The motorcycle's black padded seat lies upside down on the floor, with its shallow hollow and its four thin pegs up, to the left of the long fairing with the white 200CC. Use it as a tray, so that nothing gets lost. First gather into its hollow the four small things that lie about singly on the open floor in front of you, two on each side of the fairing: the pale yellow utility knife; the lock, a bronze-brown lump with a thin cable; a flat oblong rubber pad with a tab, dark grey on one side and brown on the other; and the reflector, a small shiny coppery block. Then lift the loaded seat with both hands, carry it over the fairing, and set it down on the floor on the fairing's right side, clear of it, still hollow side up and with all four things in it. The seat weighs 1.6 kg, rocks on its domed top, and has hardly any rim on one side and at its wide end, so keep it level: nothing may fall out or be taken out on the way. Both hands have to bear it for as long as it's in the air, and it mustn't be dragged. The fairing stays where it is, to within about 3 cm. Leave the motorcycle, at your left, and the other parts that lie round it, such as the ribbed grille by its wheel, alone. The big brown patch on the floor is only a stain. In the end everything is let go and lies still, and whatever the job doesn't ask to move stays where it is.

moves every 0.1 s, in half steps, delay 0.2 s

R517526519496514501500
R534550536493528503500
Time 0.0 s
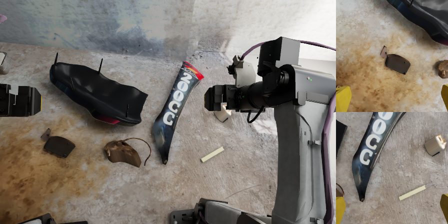C557 R563602331492587548599503512095 L428604315497590543599498510094

R560588563483552505500
R583610585479572506500
R595620597474588508500
R598624600474596510500
R601620597474600510500
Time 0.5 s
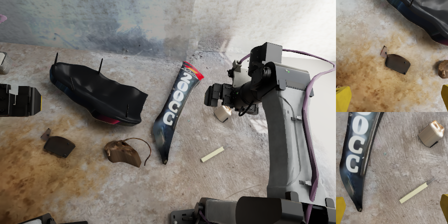C557 R570616340499593538599506488095 L428604315497590543599498510094

R601612597476602508500
R599604594479596506500
R595606587481590507500
R575598560483572505500
R553588533485554506500
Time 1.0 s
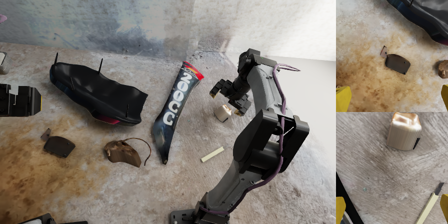C557 R588644360507599515576504435095 L428604315497590543599498510094

R528548505487534502500
R516514501494520499500
R511494496498512498500
R509492493496506497500
R509494493496504497500
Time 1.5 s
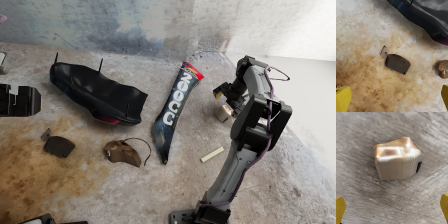C557 R595658368506600507556502417095 L428604315497590543599498510094

R509494493496504497500
R510496492496504497500
R506500491
R504502490
R501502496
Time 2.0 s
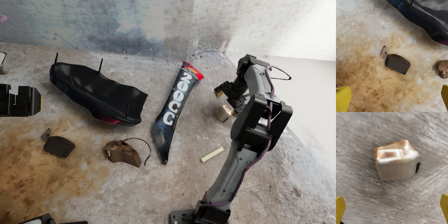C557 R596657368508599507554502416095 L428604315497590543599498510094

hold
hold
hold
hold
hold
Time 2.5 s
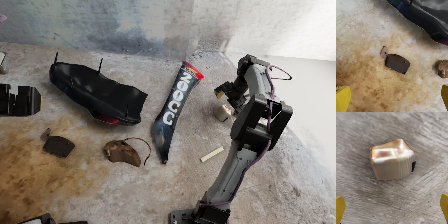C557 R596657367508600505554500416095 L428604315497590543599498510094

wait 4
R506522503500496500500
R511544504
R515566505500494500500
R516582503498492500500
R511578506500492500500
R508570510502494500500
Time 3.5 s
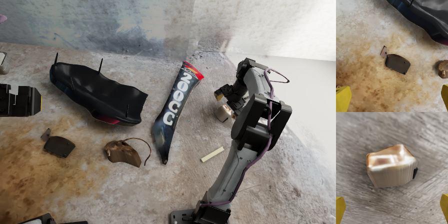C557 R598663367508600504554500416095 L428604315497590543599498510094

R506552511504494499500
R505542509504496499500
R503530505
R504526503
R502520500
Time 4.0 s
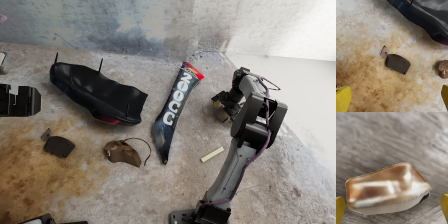C557 R599674368508600504555499416095 L428604315497590543599498510094

R501516496
R499514494
R499512494
R499512494
R499512494
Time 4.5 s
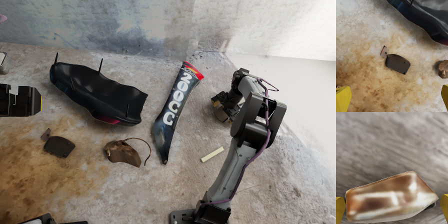C557 R600675369508599506555500416095 L428604315497590543599498510094

R497510493
R499506496
hold
hold
hold
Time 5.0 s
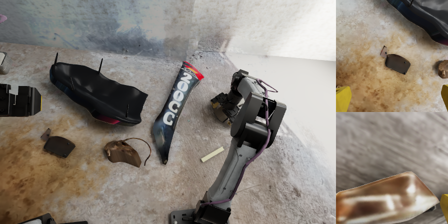C557 R600677368508600505556499417095 L428604315497590543599498510094

hold
hold
R498498500500500500460
R498498500500500502460
R498498500500500500460
R498498500500500500460
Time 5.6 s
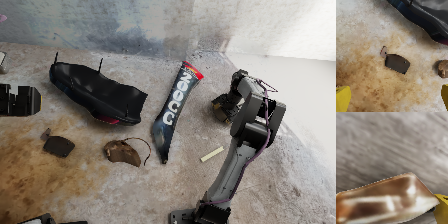C557 R600677368508600505556500417071 L428604315497590543599498510094

R498498500500500500460
R498498500500500500460
R492466501500492500490 L502530502496490497500
R486434500500482500490 L503558505491480494500
R449408499500454498490 L505598507482456487500
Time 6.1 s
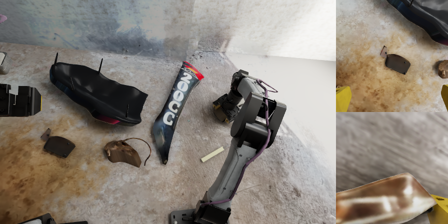C557 R600677368508600505556499417064 L428605316497590543599498510094

R418386506503430496490 L504610511478438484500
R387382507505410495490 L502614514476422484500
R373386507505398495490 L497614516474412483500
R378402501505396495490 L497614516472408483500
R389418495501396494490 L498614514472404483500
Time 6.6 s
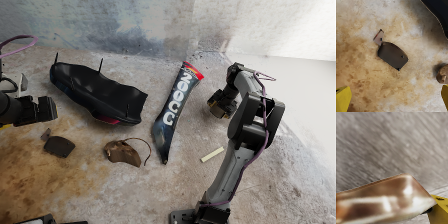C557 R589666367507600504580497440064 L431625316497596527593493537094

R398428491499398496490 L500618510472406483500
R398432491499396496490 L503624509472410483500
R397428495503394496490 L502612502476426488500
R396422500507394497490 L504596503481440491500
R396420500509394497490 L504556501491460494500
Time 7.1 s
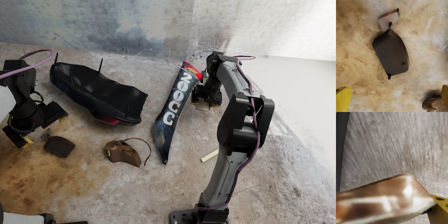C557 R568658367506600505600494500064 L431650319499600505561496579094

R396422500509394497490 L504528499497476495500
R397428497509394497490 L503508494496486497500
R395432496509394497490 L504506489494492497500
R394438494507394497490 L505504485492496497500
R392440494507394497490 L505504485492496497500
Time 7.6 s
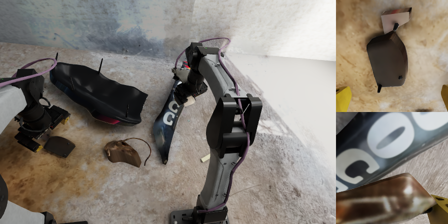C557 R549651367505600508579491560064 L431659321501600502544498590094

R390450493507394497490 L505506485492498499500
R390464491503394494490 L505504485492498499500
R386480491499394494490 L502504486494500499500
R382490490497394491490 L502504488
R376496487501394494490 L501504492
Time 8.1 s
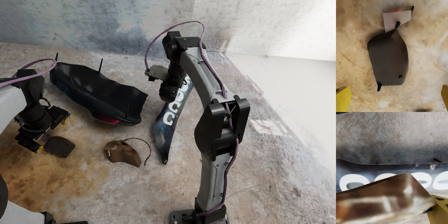C557 R528642368501599516526485595064 L431659320501600501542498591094

R373498482505394495490
R371514484509396495490
R368528489513398498490
R399552497503418496490
R432566505495438495490
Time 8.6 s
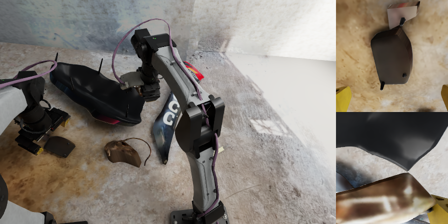C557 R505643367497598517463483591064 L431659319502600499542500591094

R464548506494464497490
R481520503496480499490
R486492498499488504490
R486482498501492504490
R489490494499494504490
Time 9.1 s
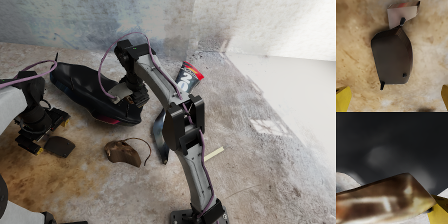C557 R495654367496599514436487576064 L431659319502600499542500591094

R489490494
R493492495
R494494497
R496500497
R498500498
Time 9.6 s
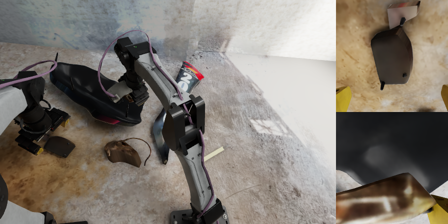C557 R494652367495599514434486574064 L431659319502600499542500591094

hold
hold
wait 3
R502520500495502495490 L500520502
R502538500487502492490 L500542502
R502554500489502492490 L500562502500502500500
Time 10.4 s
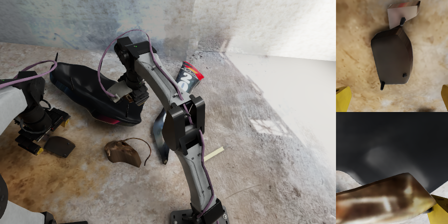C557 R494652367494599514434486574064 L431660319502600499542500591094

R505560493491502492490 L499570506
R508550489493502495490 L498570512
R502534502 L498562514
R494514511508502503490 L497548518506502501500
R496512510506502503490 L495540515506504501500
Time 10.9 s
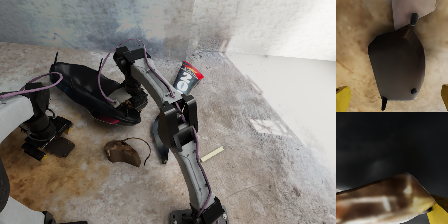C557 R494663365499600505434495575064 L432671317502600497543502590094

R497502506506502503490 L498528514
R497492506506502503490 L498524510
R499490504 L499516508
R500486502 L499512506
R500486502 L500508502
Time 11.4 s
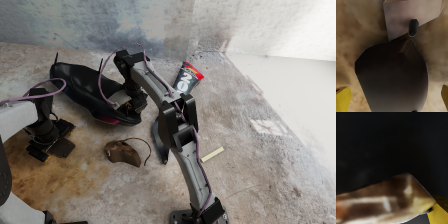C557 R494667366499600506434494575064 L432677318502600500544500590094

R500486502 L500508502
R500486502 L500508500
R500486502 L500508500
R502484502 L500506500
R500484502
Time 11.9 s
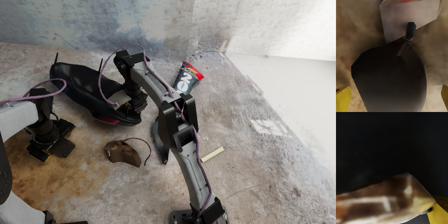C557 R494667366499600506434494575064 L432677319502600500544499590094

R500486502
R500490502
R502494500
hold
hold
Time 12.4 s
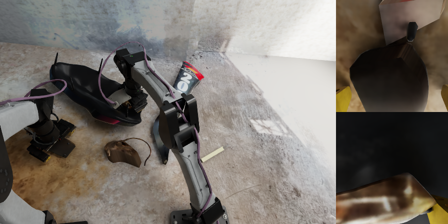C557 R494665367498600508435493575064 L432678319502600499544500590094

hold
hold
R500502500500500498514 L500500500500500500460
R500502500500500498513 L500500500500500500460
R500502500500500500512 L500500500500500500460
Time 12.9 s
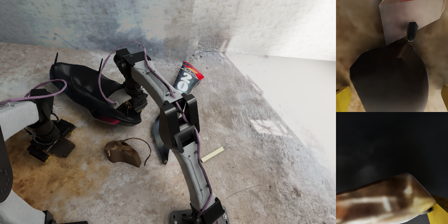C557 R494665366498600508435493575065 L432678319502600499544500590085

L500500500500500500460
L500500500500500500460
L500500500500500500460
R500476500506500503500 L500468502
R500454498509500506500 L502438502500498500490
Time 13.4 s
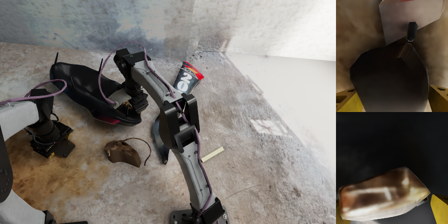C557 R494665367498600508435492575076 L432678319502600499544500590065

R503410496513506508500 L508388512502496502490
R502376498513512508500 L515348519506496503490
R532372479508542510500 L531328532509496506490
R564380456503568509500 L545332534505498507490
R599428430489588504500 L562354539501498506490
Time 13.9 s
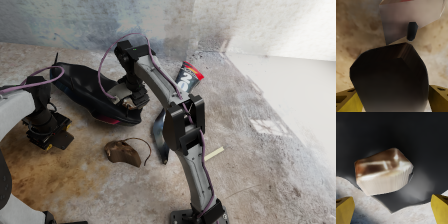C557 R494652367494599515438484577076 L433664324501600502545497589065

R611460432486600502500 L569370546499498506490
R611494442487606504464 L577402558495496505490
R604512449491610505464 L580422568495494507490
R591514455499610506480 L586450578503492507490
R581504465508610510500 L589470586509492508490
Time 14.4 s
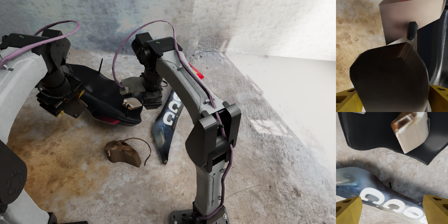C557 R512638353499599513485487598051 L447636341499599512550490586065

R578502471512610510500 L586506588513490506490
R578506473512610510500 L585530598515488505490
R577512477512610510500 L571564593513486504490
R575516474512610510500 L561580596513484504490
R575520474514610511500 L534580571505484505490
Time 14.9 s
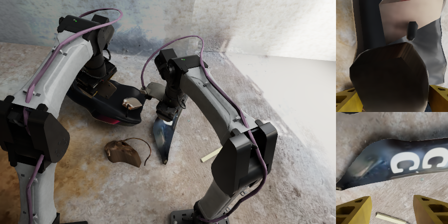C557 R530639341504599513549487586041 L468636360497598518551486585065

R575520474516610511500 L514570551499484506490
R573522476518608511500 L499534528499488504490
R573524478520608512500 L492504513501490504490
R575528478520608512500 L489484502503492505490
R575530478519608509500 L490480500504494503490
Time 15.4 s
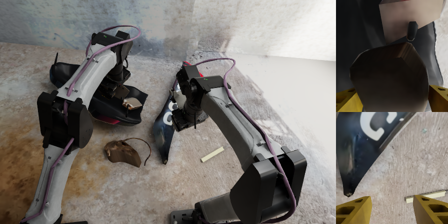C557 R546643332508599515592487536041 L476653372494599516548489587065

R577532477519608507500 L490486500504494503490
R577534477519608507500 L490488498502494502490
R581536475519608505500 L492488499
R583536476520608503500 L492490499
R581540477518602501500 L496490501
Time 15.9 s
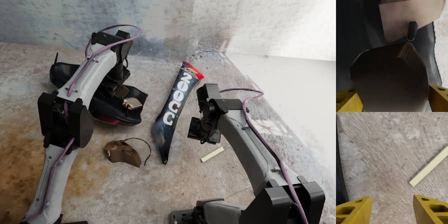C557 R561649322513598516595492469041 L475653372493598516546489588065

R579542479516594501500 L498492502
R565544489514578498500 L498492502
R553546499513564498500 L498492502
R533530510511540496500 L498494502
R524518514509522495500 L500494502
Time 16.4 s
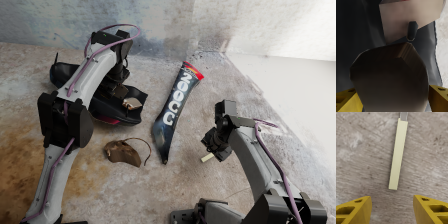C557 R574658315519597512561498421041 L475652371492598516545489589065

R515508517505510495500 L500494502
R514508511501506496500 L502494502
R513508506499506496500 L500498500
R511508506499504496500
R510508504
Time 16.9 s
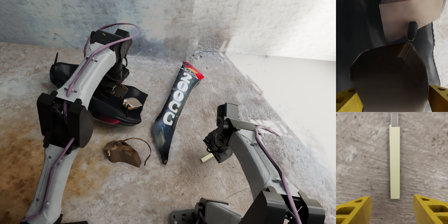C557 R576660316521597515551502414041 L474651372492598517544488589065

R506504503
R504502501
hold
hold
hold
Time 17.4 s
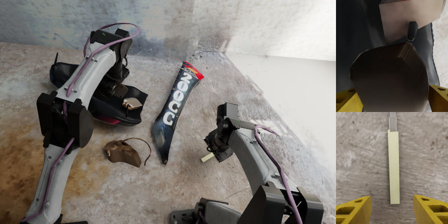C557 R577661317523596514550501414041 L474651372492598517544488589065

hold
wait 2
L502496502
R506522501 L499514504
R513542504 L499532504
R517562507 L499546506
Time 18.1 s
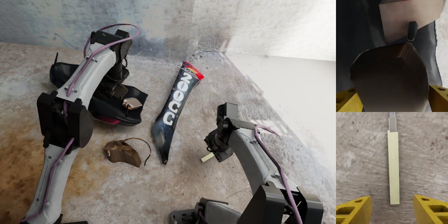C557 R578661317523596514550501413041 L474652371492598516544489589065

R518566515 L500548514506500499490
R514558523504496499500 L501540520511500498490
R513550529508496499500 L503530521511500498490
R509536528508494499500 L504516521511500496490
R508528524508494499500 L505520519509500497490
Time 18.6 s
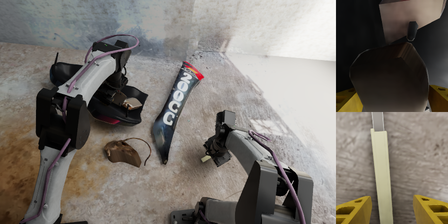C557 R581673315523597509548497412041 L473661370491599514544491589065

R505518519508494501500 L506516513
R504514515506496501500 L504514511
R501510508 L505514509
R497510504 L505512507
R496510501 L505512505
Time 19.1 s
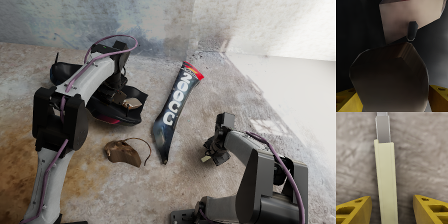C557 R583677318524596512548499412041 L473662371492598518544488589065

R494510499 L506512503
R494510497 L506512501
R494510497497496504500 L504512499
R494510497 L504510499
R494510497 L504510499
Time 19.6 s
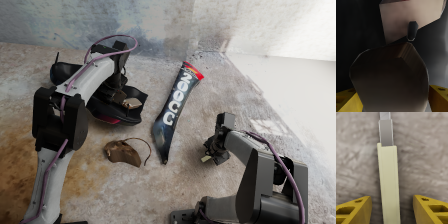C557 R583678319524596513548500412041 L473663372492598519543486589065

R494510497 L504508499
R494510497 L504508499
R494510497 L502508498
R494510497 L502508498
R494510497 L502508498
R494510497 L502508498
R494510497 L500506498
R494510497 L500506500
R494510497 L502506500
R494510497 L502506500
R494510497 L502504500
R494510497 L500504500
R494510497 L500504500
R494510497
R494510497
R494510497497498504460 L500502500498500500514
R494510497497498504460 L500502500498500500514
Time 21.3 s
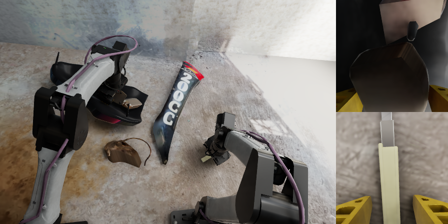C557 R583678319524596513549500413041 L473663373492598519543486589065

R493510493497498504481 L500502498498500500512
R492504490497500504485 L499504492
R492504490495500503485 L499504492
R492504488495500503485 L497502491
R487472494497492504490 L499478492
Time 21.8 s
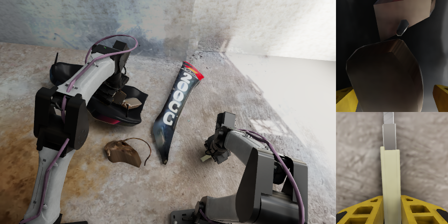C557 R583678320524596515549501413015 L473663373493598520544485589077

R480440497498484502490 L500454490500500502500
R448414517500456502490 L503410484506510501500
R422392550508434499490 L503368480514520500500
R398394574514412498490 L508340467513550504500
R390410572512406500490 L510312453515576507500
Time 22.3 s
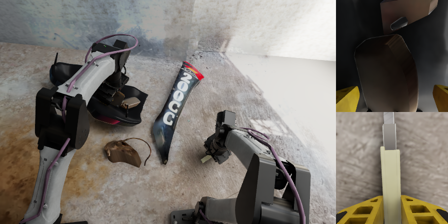C557 R580673320522597514558499419015 L473662372493598517545488588077

R389422566510402500490 L512318441513596508500
R388422570512402500490 L511346425508606510500
R384426575514400500490 L510380417500610512507
R380430575514398500490 L509406412493612515507
R375434576516396503490 L509426410491612515500
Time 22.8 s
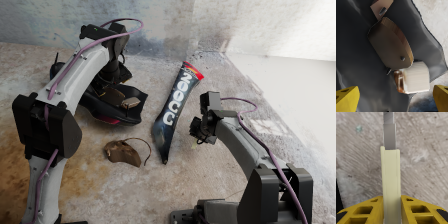C557 R560659333508595529594502465016 L476639363499598520580488559079

R371434577518396503490 L510436408491612515500
R367436579519394505490 L508442408496614511500
R361438579519394507490 L508448408501614508500
R352442580519392507490 L507464412508614503500
R344446581521392510490 L510476420513614498500
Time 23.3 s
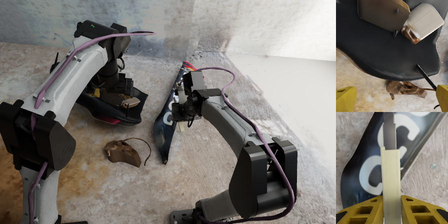C557 R538652349488593534596503527016 L478634347501600507600499497084

R338452580519396509490 L513490435519614495500
R335456577518398511490 L519498450524614490500
R338464571514408511490 L522510457524614488500
R341470564512414510490 L523516461524616488500
R372486539508432510490 L525524464527616486500
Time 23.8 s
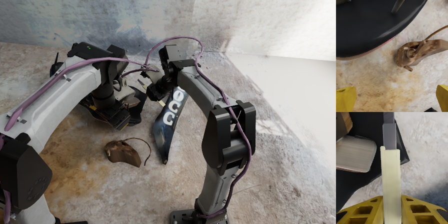C557 R510649370465590527563501578016 L478638328504600499576497435084

R400500515503446509490 L526530464527616486500
R444498486497466506490 L529538473525608484500
R467484480497480506490 L531542483525602484500
R479470478499488506490 L530544501525586484500
R478462484503492509490 L530542513523572484500
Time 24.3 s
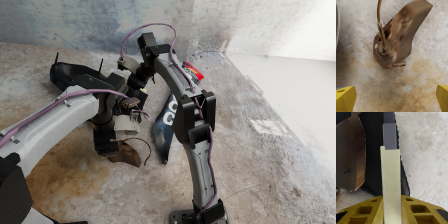C557 R492654381456588517533499594016 L480652315507600495518494402084

R478460486503492509490 L526514525523548486500
R476460488503494509490 L524494526520530487500
R479462490503494507490 L519486521516516489500
R483466493505496507490 L514484513512508492500
R492478497 L512484510510506492500
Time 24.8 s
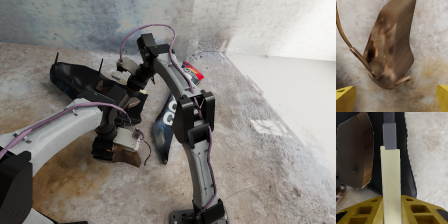C557 R490653379455588514530500595016 L482660314510599497484499401084

R500486498 L511484508509504493500
R504486501 L509486506507502493500
R504486503 L506486503507500495500
R503488505 L504486503505500497500
R501494504 L502488502
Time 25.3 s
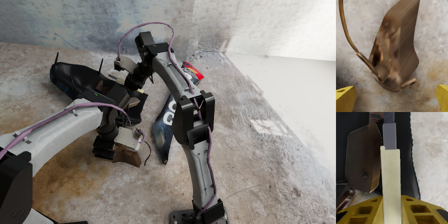C557 R488651378453587514528501596016 L484660315512599499481502402084

L502494502
R502504502
R504504501
R504504501
hold
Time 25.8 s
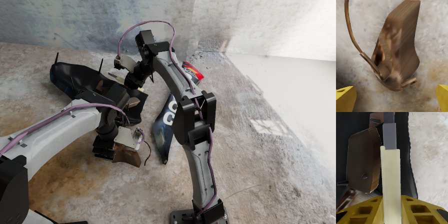C557 R488649379452586515528499596016 L484659316513599501481503402084

hold
hold
hold
hold
hold
hold
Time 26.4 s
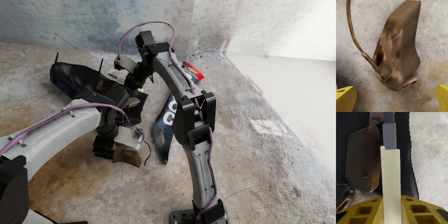C557 R488650379452587515528500596016 L484658316513599501481504402084

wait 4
R495518505498500500490 L503522496
R492536509496500501490 L507544495
R488552510 L509568495
R486568512 L509584495
R486580508488500498490 L510584502
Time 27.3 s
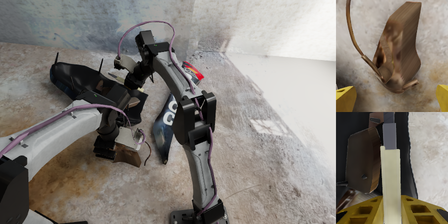C557 R488649379452586516528499596016 L485660315514599502480504402084

R487584504481500493490 L509576506
R487580502479500492490 L508562510
R491570494479500492490 L507552507
R497560483479500492490 L503542505
R497548483483500493490 L500536500
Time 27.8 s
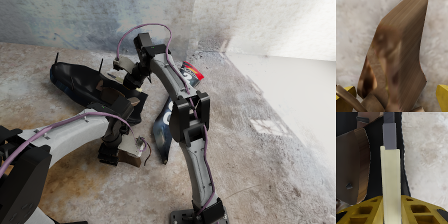C557 R487655383452586515528499596016 L487672315513599501479503402084

R494546487485500495490 L498530498
R494548487487500496490 L497526495
R494552487487500496490 L495526493
R496548487487500496490 L493524491
R498536489490500496490 L493524491
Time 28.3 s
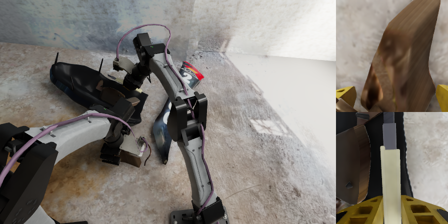C557 R487656382453587512529502596016 L488674316514599503480506402084

R499516496 L492524490
R498496502 L493520493
R497488504 L496512497
R497488504
R497488504
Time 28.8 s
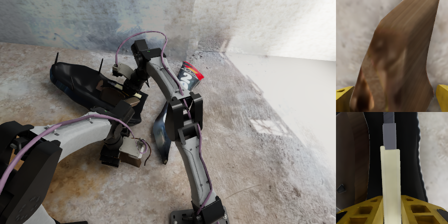C557 R486663380455589507529507596016 L487676315514599501480503402084

R497490504
R500490502
R500490502
R500490502
R500490502
R500492502
R500492502
R500492500
R500492500502500500516 L498500498500502500460
R500494500502500500516 L498500498500502500460
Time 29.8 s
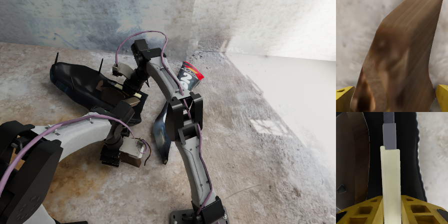C557 R486663380455589507529507596016 L487677315513599501481504402084

R500494500502500500514 L499498496500502500460
R500494500 L497506495498502502460
R500496498 L497508495500502502460
L496508497500502502460
L496472497
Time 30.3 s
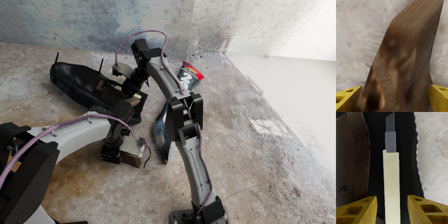C557 R486662381455589508529506596030 L487675316514599502481504402068

L496436497
L496382497502502500460
L494342499504502501460
L488312508511496498460
L484290511513494494460
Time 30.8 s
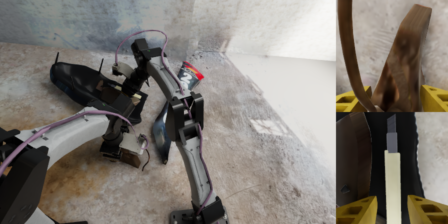C557 R486662380455589508529506596030 L487666315514599500482503402050

R506480501505500505500 L453300524513480494460
R510458500513502508500 L421320537511468496490
R518418499515506509500 L389360558509454497490
R523380510516512511500 L376392574509448497490
R537360498514538511500 L376424594509448497490
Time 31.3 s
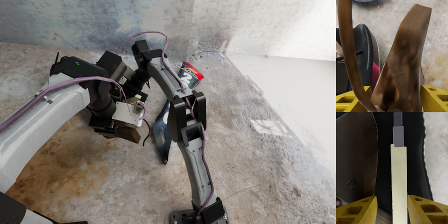C557 R487661378455589508529506596030 L482631325517598513493515401050

R553362475507562507500 L382438610511450498490
R570392445507584509500 L398440631525458496490
R571412443518594511500 L414436644537466496490
R567448441524602514510 L437458654543474497490
R553462450531602518510 L455478669545480498490
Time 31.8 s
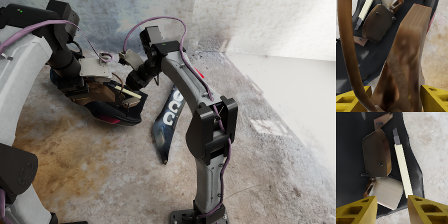C557 R495636368455586526552502585030 L457619348511596525527521406050

R541472450537604521505 L473536647533488498490
R539474448539608521500 L484578629523492498490
R519482434541608523500 L491586588506494499490
R501488421544606526500 L494574568498496500490
R475514445540594525500 L495532550
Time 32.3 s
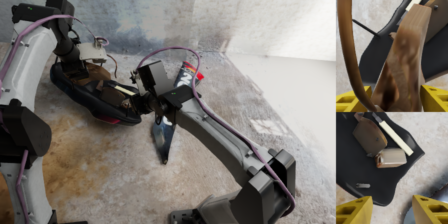C557 R503632344472578557588497547039 L450630372508593535536530411050

R460536475536582525500 L497498532508498499490
R462540518529566519500 L497468516512498500490
R467546539522552512500 L495454515516498499490
R485526540519536507500 L493454515516498501490
R492500535517524507500 L493454515516500501490
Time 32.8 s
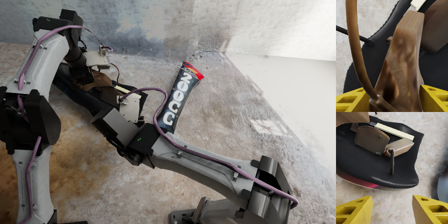C557 R493638330491566575599503510039 L450643377508596528537523410049

R495482528517516507500 L495454515516500501490
R496482524514514502500 L496456513514500500490
R498486522512512500500 L496464510512500500490
R499488520510510500500 L497472506508500499490
R499496516509508497500 L498482502
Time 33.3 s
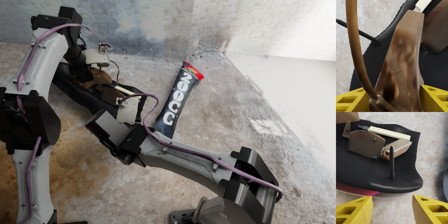C557 R492641333496562578600507500039 L450640379508595532537527411049

R502504511505506497500 L500494500
R501504506
L502504500
L502506498
L502506498
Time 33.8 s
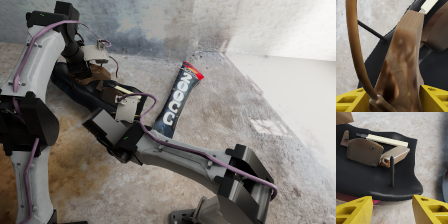C557 R492640335499559581600506496039 L449637379508593535537530412049

L502506498
L502506498
L502506498
L502506498
L502506498
L502504498
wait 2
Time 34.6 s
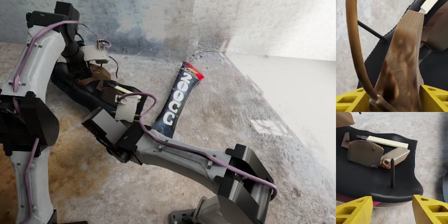C557 R492639335499559581600506496039 L449637379508593535537530412049

hold
L502518511501494494490
L503532521502486486490
L502546525500486486490
L501548529500486490490
L500546526497490493490
L500556522489492496490
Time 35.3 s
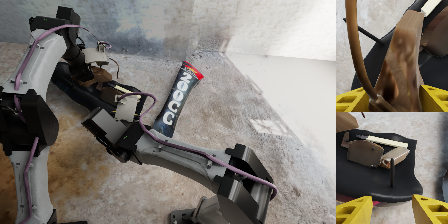C557 R492639335499559581600506496039 L450641380510593535541528413049

L502562514482494497490
L500558510482494497490
L501546496482496497490
L502532490486496498490
L501528492488496498490
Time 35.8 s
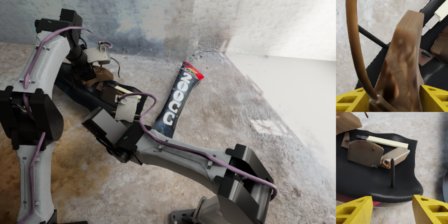C557 R492639335499559581600506496039 L450646385511593534543526414049

L501528494490496498490
L501528494490496498490
L501528496490496498490
L500526498492498499490
L500522498494498499490
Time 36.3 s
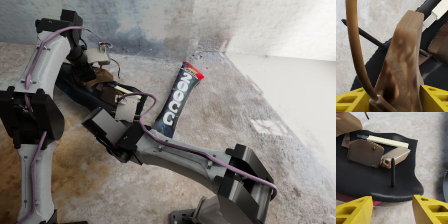C557 R491639335499559581600506496039 L450646384511594532544524413049

L501512496
hold
hold
L500502498498500500527
L500500498500500500527
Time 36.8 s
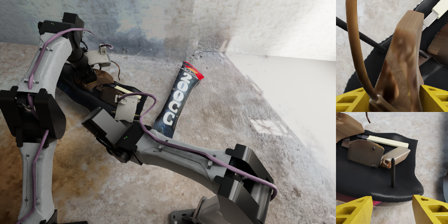C557 R491639335499559581600506496039 L450649384511595529545521413049

L500500500500500500524
hold
hold
hold
L497480495510500502500
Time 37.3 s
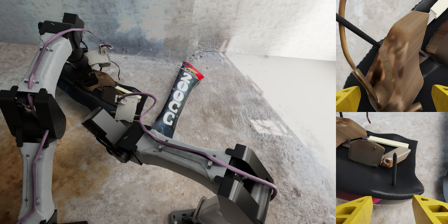C557 R491639335499559581600506496039 L450649384512595529545521413074

L497460493520500501500
L493418491527500498500
L492368501537498496500
L469340503539492476500
L448340493534486457500
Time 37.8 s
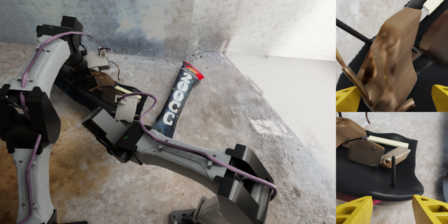C557 R491639335499559581600506496039 L450647381512594532545524414074

L408384494531476438500
L383424494529470428500
L387478497536470423466
L401510509546472423466
L425526524556476435482
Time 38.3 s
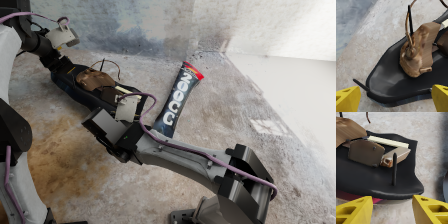C557 R491640335499559581600506496039 L432626379529579553567523429066

L434516543566480446500
L457492562565488463500
L473472573561494476500
L489456563548500490500
L499476542529504495500
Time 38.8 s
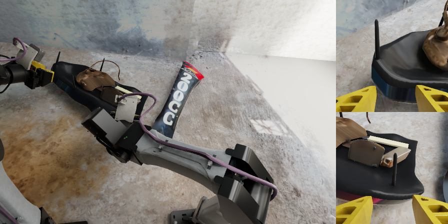C557 R491640335499559581600506496039 L416641379542553574586504449041

L504494521515504496500
L504502513509504497500
L505508509
L503512507
L503514505
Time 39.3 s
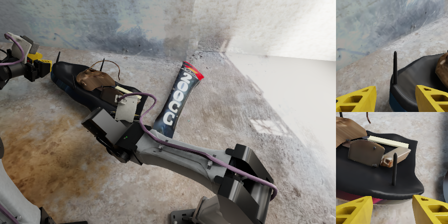C557 R491640335499559581600506496039 L415635385543538582586510450041

L502510502
L502506500
hold
hold
hold
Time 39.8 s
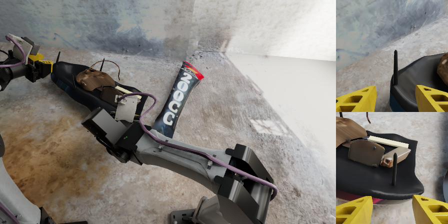C557 R491640335499559581600506496039 L415637386544537582586509449041

hold
R501508518496516501500 L509506516498500502500
R501516539489534502500 L521512534495500503500
R503524553491536503500 L528518549
R514528557493532503500 L528516560
R528528547498520500500 L519510554497494504500
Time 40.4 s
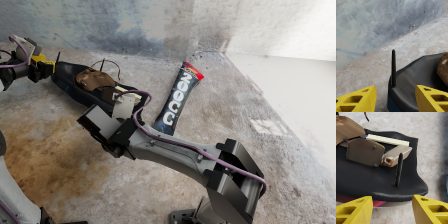C557 R489642338504562579599506490039 L417639388546538580585509448041

R519520542502512500500 L508504548499492504500
R508512536504506503500 L499498538501492504500
R501508531504502503500 L496494534504492503500
R498504522 L494490525504494503500
R498500514 L492486521503494505500
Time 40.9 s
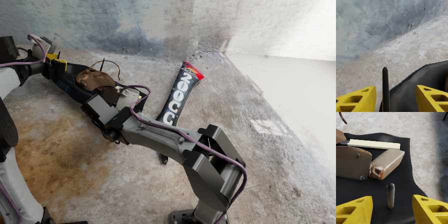C557 R492647346513564576598505478039 L423644395546540579584507447041

R496498510 L491482517505494505500
R497498508 L491482515505494505500
R497498508 L492482513503496505500
R499498508 L492484511503496505500
R499500506 L494486509503496505500
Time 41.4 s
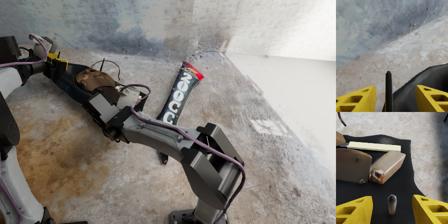C557 R492648347513563576597506478039 L423644397546540580585507448041

R499500506 L497496504
hold
hold
hold
hold
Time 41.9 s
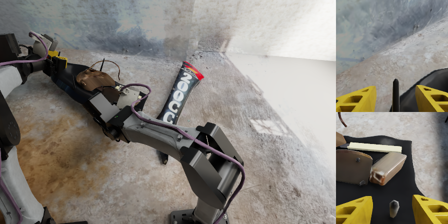C557 R492648348513563576598506479039 L422643398543540581586510449041

hold
R500498500502500502461 L500498500500500500460
R500498500502500502461 L500498500500500500460
R500498500500500500482 L500498500500500500483
hold
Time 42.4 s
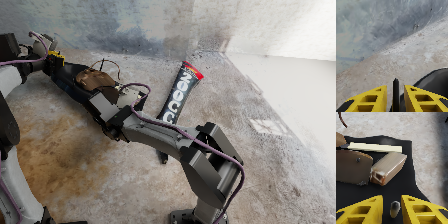C557 R492648348513563576597506479011 L422643398543540581586510450011

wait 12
R498486500504500499499 L500484500505500495497
R498472500509500495499 L500468500509500493497
R500450502514500492499 L500448500514500490497
R504430503518502489499 L502426500518502487497
R504412503520502489500 L504408501518502487497
R506396503520502491499 L508388501520504487497
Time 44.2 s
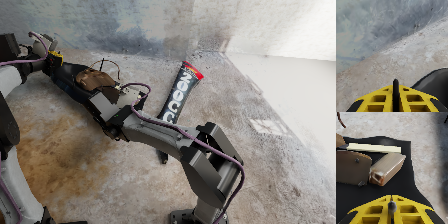C557 R492648348513563576598505479001 L421643398543540581586509450004

R503392505521502494500 L508374503522504490497
R503384507525504496500 L507360507526504492497
R500390510529504499500 L507356509530504493497
R500396512530504501500 L506352511531504495497
R498400514532504501500 L506352513533504496497
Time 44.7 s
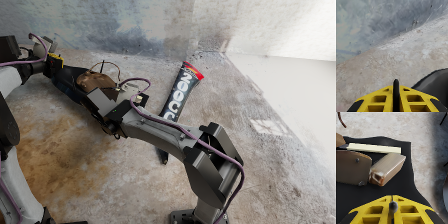C557 R493645347516566573598499480001 L422645397543543579587503450004

R498402514532504501500 L504352513533504496497
R498402514532504501500 L504350513535504496497
R497402516534504504500 L504350515535504498497
R500408514532506503500 L506356513535504498497
R504418513530506503500 L507368509531504499497
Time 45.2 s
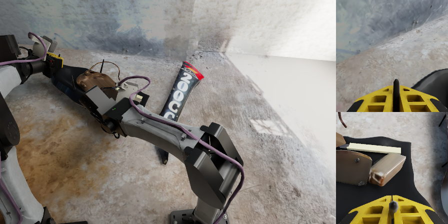C557 R493643347516566573598498480001 L422644397544543579587502451004

R506436511524508504500 L505390505526502500497
R508460512518508503500 L503420505522502502497
R506482511512508502500 L501456504514502500497
R504502511506506503500 L501486504508502501497
R503512507
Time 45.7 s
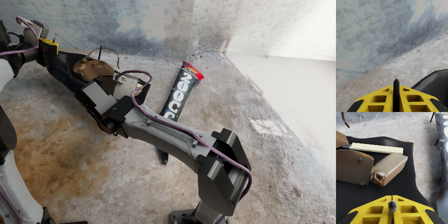C557 R492631348515557581598501481001 L422628398545532583587507451004

R503514507 L500506502
R503514505 L502508500
R503514505 L502508500
R503514505 L502508500
R503514505 L502508500
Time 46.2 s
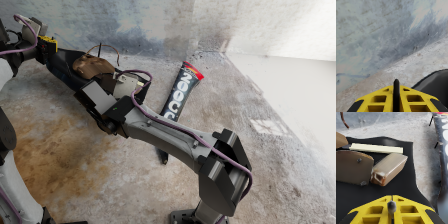C557 R492630348515555582598502480001 L421626399545531584587507451004

R502514502 L502508500
R500514502 L502508500
R500512502 L502508500
R500512500 L502510500
R500510500 L502510500
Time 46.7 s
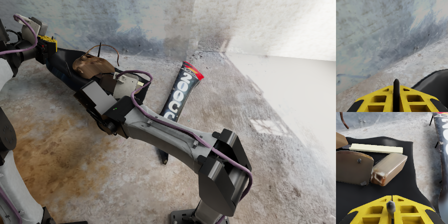C557 R492631348515555582598503480001 L421626399545530584587508451004

R500508498 L504510501
R502506498 L504510501
R502506498 L504510501
R502504498 L504508501
L504508501
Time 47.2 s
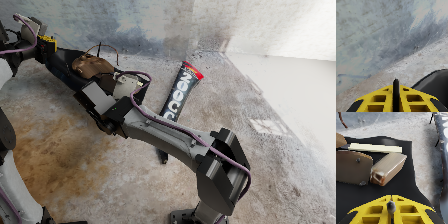C557 R492631348515555582598504479001 L421626399545530584587509451004

L504508501
L504508501
R500486498 L502494500
R502472498496500497500 L502478500
R508448499 L510454500496500501497
R516426499496500499500 L516430499
R547418498 L547420498
R578418495496498501500 L576422493
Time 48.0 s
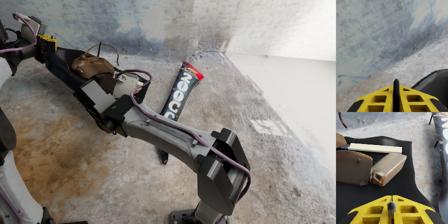C557 R492629348516556581598503479001 L421624399545531584586509450004

R613430491494496501500 L612436487496498501497
R634436487498494502500 L631434482497496504497
R640444486499494504500 L636436477499494504497
R630454490501492504500 L624442477501492504497
R616462496503490505500 L609450480503488505497
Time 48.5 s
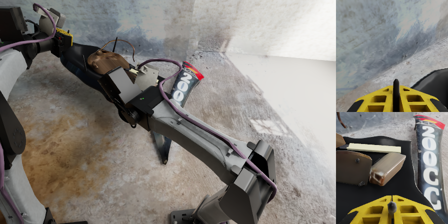C557 R510621349518559579597502476001 L440618400547534581585506448004

R608468500503486507500 L598454484505486507497
R603468502505484507500 L596454486507484507497
R603464502509484506500 L596448486509482506497
R600462499511484506500 L594442484511482506497
R597460501513482506500 L590438483515480507497
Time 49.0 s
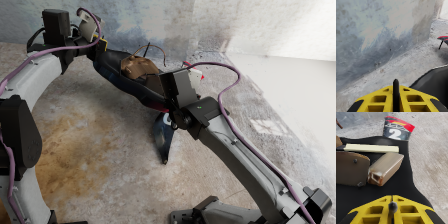C557 R539620346520563575597501474001 L469617397549539578583504445004

R593458502515480507500 L588436485517480505497
R591458503517478507500 L584436484517478505497
R587458503519474507500 L582434486519478505497
R583458502519472505500 L580434485521476506497
R581456504521470506500 L577434487523476506497
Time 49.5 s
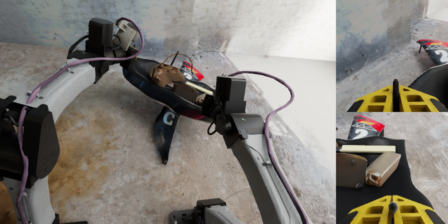C557 R567621342522566572596501470001 L496619392550542576583503444004

R577456503524468504500 L577434491523476506497
R575456503526468504500 L578434493525476506497
R574456505526466502500 L580436497525476506497
R576460509526464500500 L581448502523476506497
R577460511525462498500 L583460504524474504497
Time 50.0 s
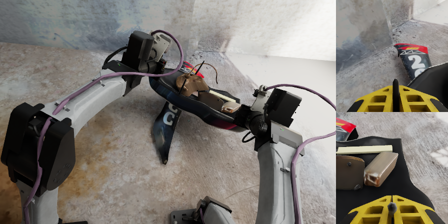C557 R593622335521568570594504468001 L521618383549544575583503444004

R580454510525462496500 L583462504524472502497
R580444510529462495500 L583454504526472500497
R578438507531462495500 L583446504528472501497
R578438507531460495500 L581446504528472501497
R576442509531460495500 L579450501526472502497
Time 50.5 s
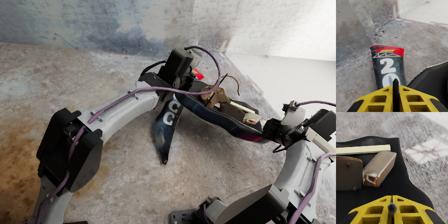C557 R618627328519571568594506467001 L545621375548546574583504444004

R574448507529460497500 L579458501526472502497
R563464509529462497500 L568472504526470504497
R553476509529462497500 L560486506524470504497
R524492516529464499500 L532502516523470506497
R502502525529464499500 L508512524523470506497
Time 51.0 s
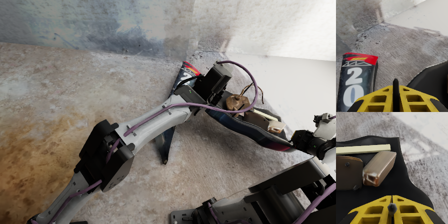C557 R644630322519570569595506468001 L570623367549545575583504444004

R477496537531464499500 L480508533526470504497
R466488547535464498500 L469498541528470503497
R462472546535466496500 L464484545530470503497
R458458545537468498500 L462466544530472503497
R458446545537468498500 L462454544530472503497
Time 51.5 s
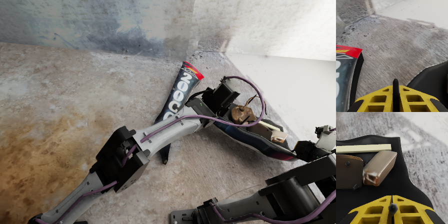C557 R651640318517572567595506470001 L578634363548547574583503444004

R460442546537468498500 L462450544530472503497
R458442545537468498500 L462450542530472503497
R458442545537468498500 L462450542530472503497
R458444544536470500500 L462452542530472503497
R456446541534472502500 L461456540528472505497
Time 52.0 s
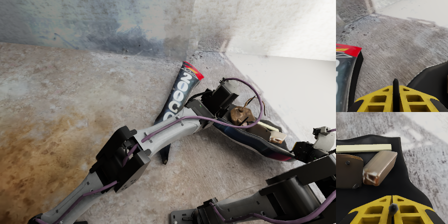C557 R651642318517572567595505471001 L578636364548547574583503444004

R457452537530474505500 L461460536523472506497
R460456532527478507500 L464466530519474505497
R463460528525482508500 L467470525515478505497
R469462525521486508500 L472474522512480502497
R474464522519490507500 L477478516510484500497
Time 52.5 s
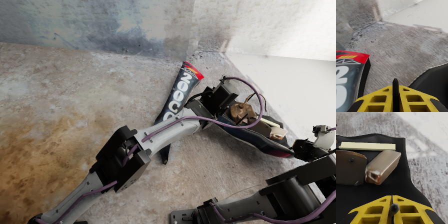C557 R650639321513567573598504478001 L577633366545541579585508448004

R479466519519492507500 L482480511506486499497
R483472517517494507500 L486484508504490499497
R485478514515494507500 L491488505502494498497
R490484510513496506500 L494494501
R494488509511498506500 L496498497
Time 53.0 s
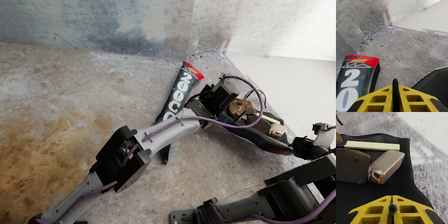C557 R648637322510564576598505482001 L574630369539537584588513454004

R495490507509498506500 L501500496
R497492506507500505500 L501502494
R499492504506500503500 L503504494494502497497
R499494504 L505506495494502497497
R499494504 L503508494494502499497
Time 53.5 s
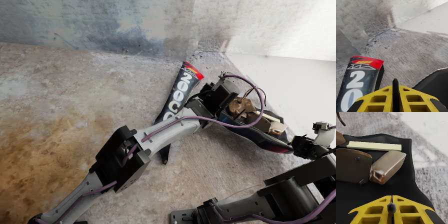C557 R647636323508562578598507484001 L573629370537535586589514456004

R499494504 L503508494494502499497
R500494502 L503506494494502499497
R500494502 L503506496
R500496502 L505504497
R500496502 L505502497
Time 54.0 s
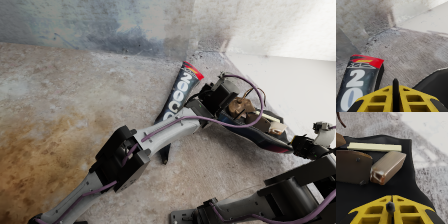C557 R647636323508562578598508484001 L573629370536536586589513457004

R500496502 L505498497
R500496502 L504498499
R500496502 L504496499
R499496504 L504496501
R500496502 L504498499
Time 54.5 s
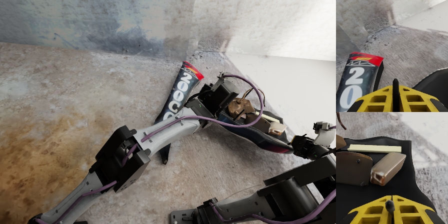C557 R646635323508562578598508483001 L572630369536538585589512457004

R502498502 L504500501
L504500499
L504500499
R499512504 L504514499
R500526502 L504528499
R500542502 L504544499
R502554500 L504558499
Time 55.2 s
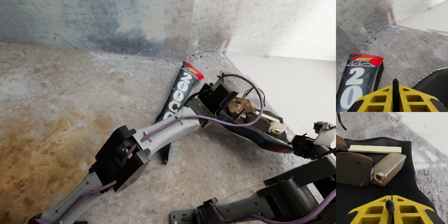C557 R646635324508561579598509483001 L572630369536538585589512456004

R502556500498498502500 L504562499
R502558502 L502562498498500500497
R501556504 L502560498
R501562504495498505500 L501562496
R501562504495498507500 L501562496
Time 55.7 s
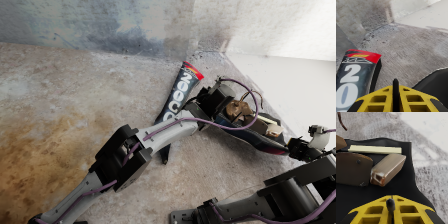C557 R646640323509560579598507483001 L573635370538537585589511456004

R501562504495498507500 L503562496
R499556504495498507500 L503554496
R501550504495498507500 L502548498
R501546504495498507500 L502544498
R501544504495498507500 L502544498
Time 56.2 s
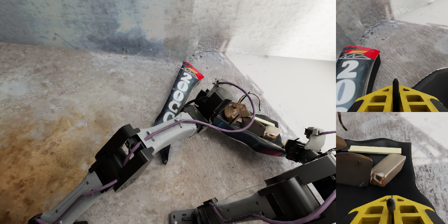C557 R646644323509560579598507483001 L572639369538538585589511456004

R502546502495500507500 L502544498
R500546502495500507500 L502544498
R500542500493500507500 L502540498
R498532498493500507500 L502532498
R500518498493502503500 L504522501
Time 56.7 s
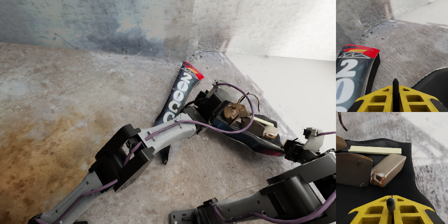C557 R646646324508560580599508485001 L572641369538538585589511456004

R499508496 L506516501
R499508496 L506516501
R499508496 L506516501
R501508496 L506516501
R501508496 L506514501
R501508496 L506514499
R501508496 L506514499
R501508496 L504512499
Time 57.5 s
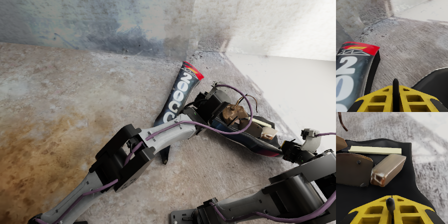C557 R646648324507560580598509485001 L572642369537538585589512456004

R501508496 L504512501
R501508496 L504512499
R501506496 L504510499
R501506496 L504510499
R501506496 L504510499
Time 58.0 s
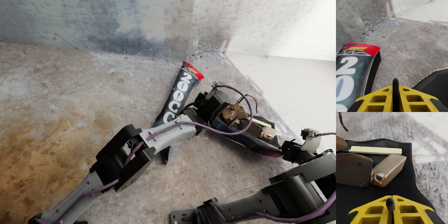C557 R646648324507560580598509485001 L572642369536538585589512457004

R501506496 L504510499
R501506496 L504510499
R501506496 L504510499
R501506496 L504508499
R501506496 L505510497
R501506496 L503508496
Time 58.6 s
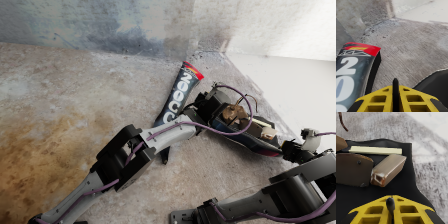C557 R646648324507560579598509485001 L572642370536537586589512457004

R499506496 L503508496
R501506496498502502540 L503510496498504502540
R499506496498500502540 L503508496496502501540
R497508493497502504534 L495516495492502509540
R492516486497502508509 L474544500486496522528
R490518486496502510505 L462556506483492526521
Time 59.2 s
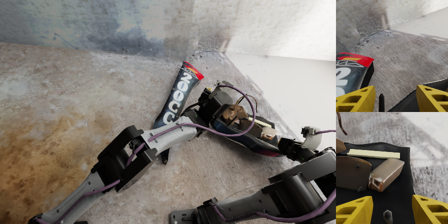C557 R647647326508560580599505486041 L577637369543528586588505454046

R490516488496502510500 L460558507483492528507
R487516492497500508500 L461558505483492528500
R489514492499500508500 L465554504485492526500
R493512495 L474546500488494522500
R494500489 L480534484489498518500
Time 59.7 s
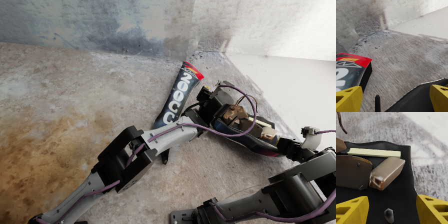C557 R647647325507561579599507485047 L576638369542530585589506454070

R497488481 L484522473491500515500
R497478473 L482508462492502511500
R497464471 L480486452495502507500
R495450469503496496500 L479448446
R495440469505496495500 L484420440
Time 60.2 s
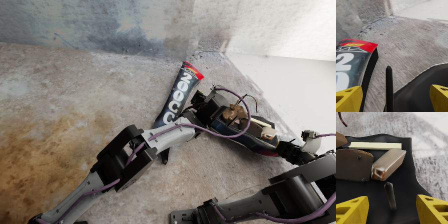C557 R646648321507563578598511483047 L572647368537539585589512456070

R496430463505494495500 L482408430503502494500
R493428458507494495500 L477410423503502494500
R492420454507494497500 L463408423489500502500
R486418453506492499500 L452402425476498508500
R482420460506492499500 L446408434469496513500
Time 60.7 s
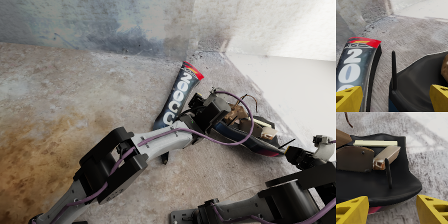C557 R646639312509563577598509482047 L567637358537539584588513455070

R481426466506492499500 L445420440465496516500
R479450482506492501500 L458454452471498513500
R483468495506492501500 L471490458477500514500
R487480504506494501500 L480514464484502511500
R493482507506494499500 L489510472488504508500
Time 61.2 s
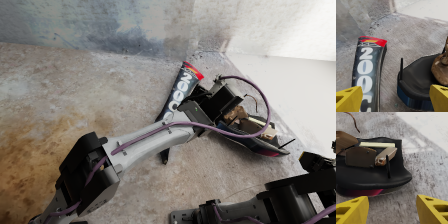C557 R646628304509563577598508482047 L561620351533550580590510457070

R497482508507496497500 L492498476491504503500
R499480508507496497500 L496496477493504503500
R501482506505496497500 L495492481
R501486504 L498486486
R500494502 L500486490
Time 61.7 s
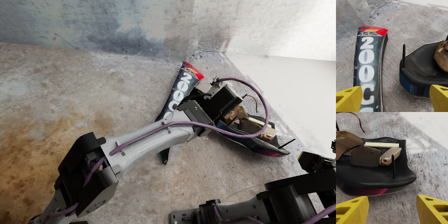C557 R644627304507562578598509484047 L559624349530556577589512456070

L501492496
R500504500
R500504500 L500506502
R502504500 L500506502
R502504500 L500506502
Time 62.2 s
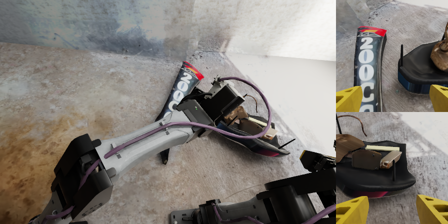C557 R644625305507561579599508486047 L559621347532556577589511455070

L500506502
L500506502
L500506502
L500506502
hold
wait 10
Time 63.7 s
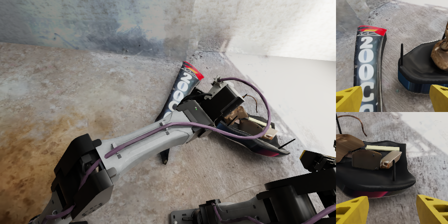C557 R644625305507561579599508486047 L559622347532556576589512455070

hold
hold
hold
hold
hold
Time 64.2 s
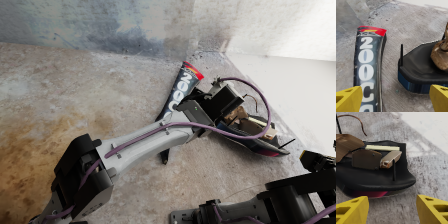C557 R645626305507561579599508486047 L559621347532556577589511455070

done
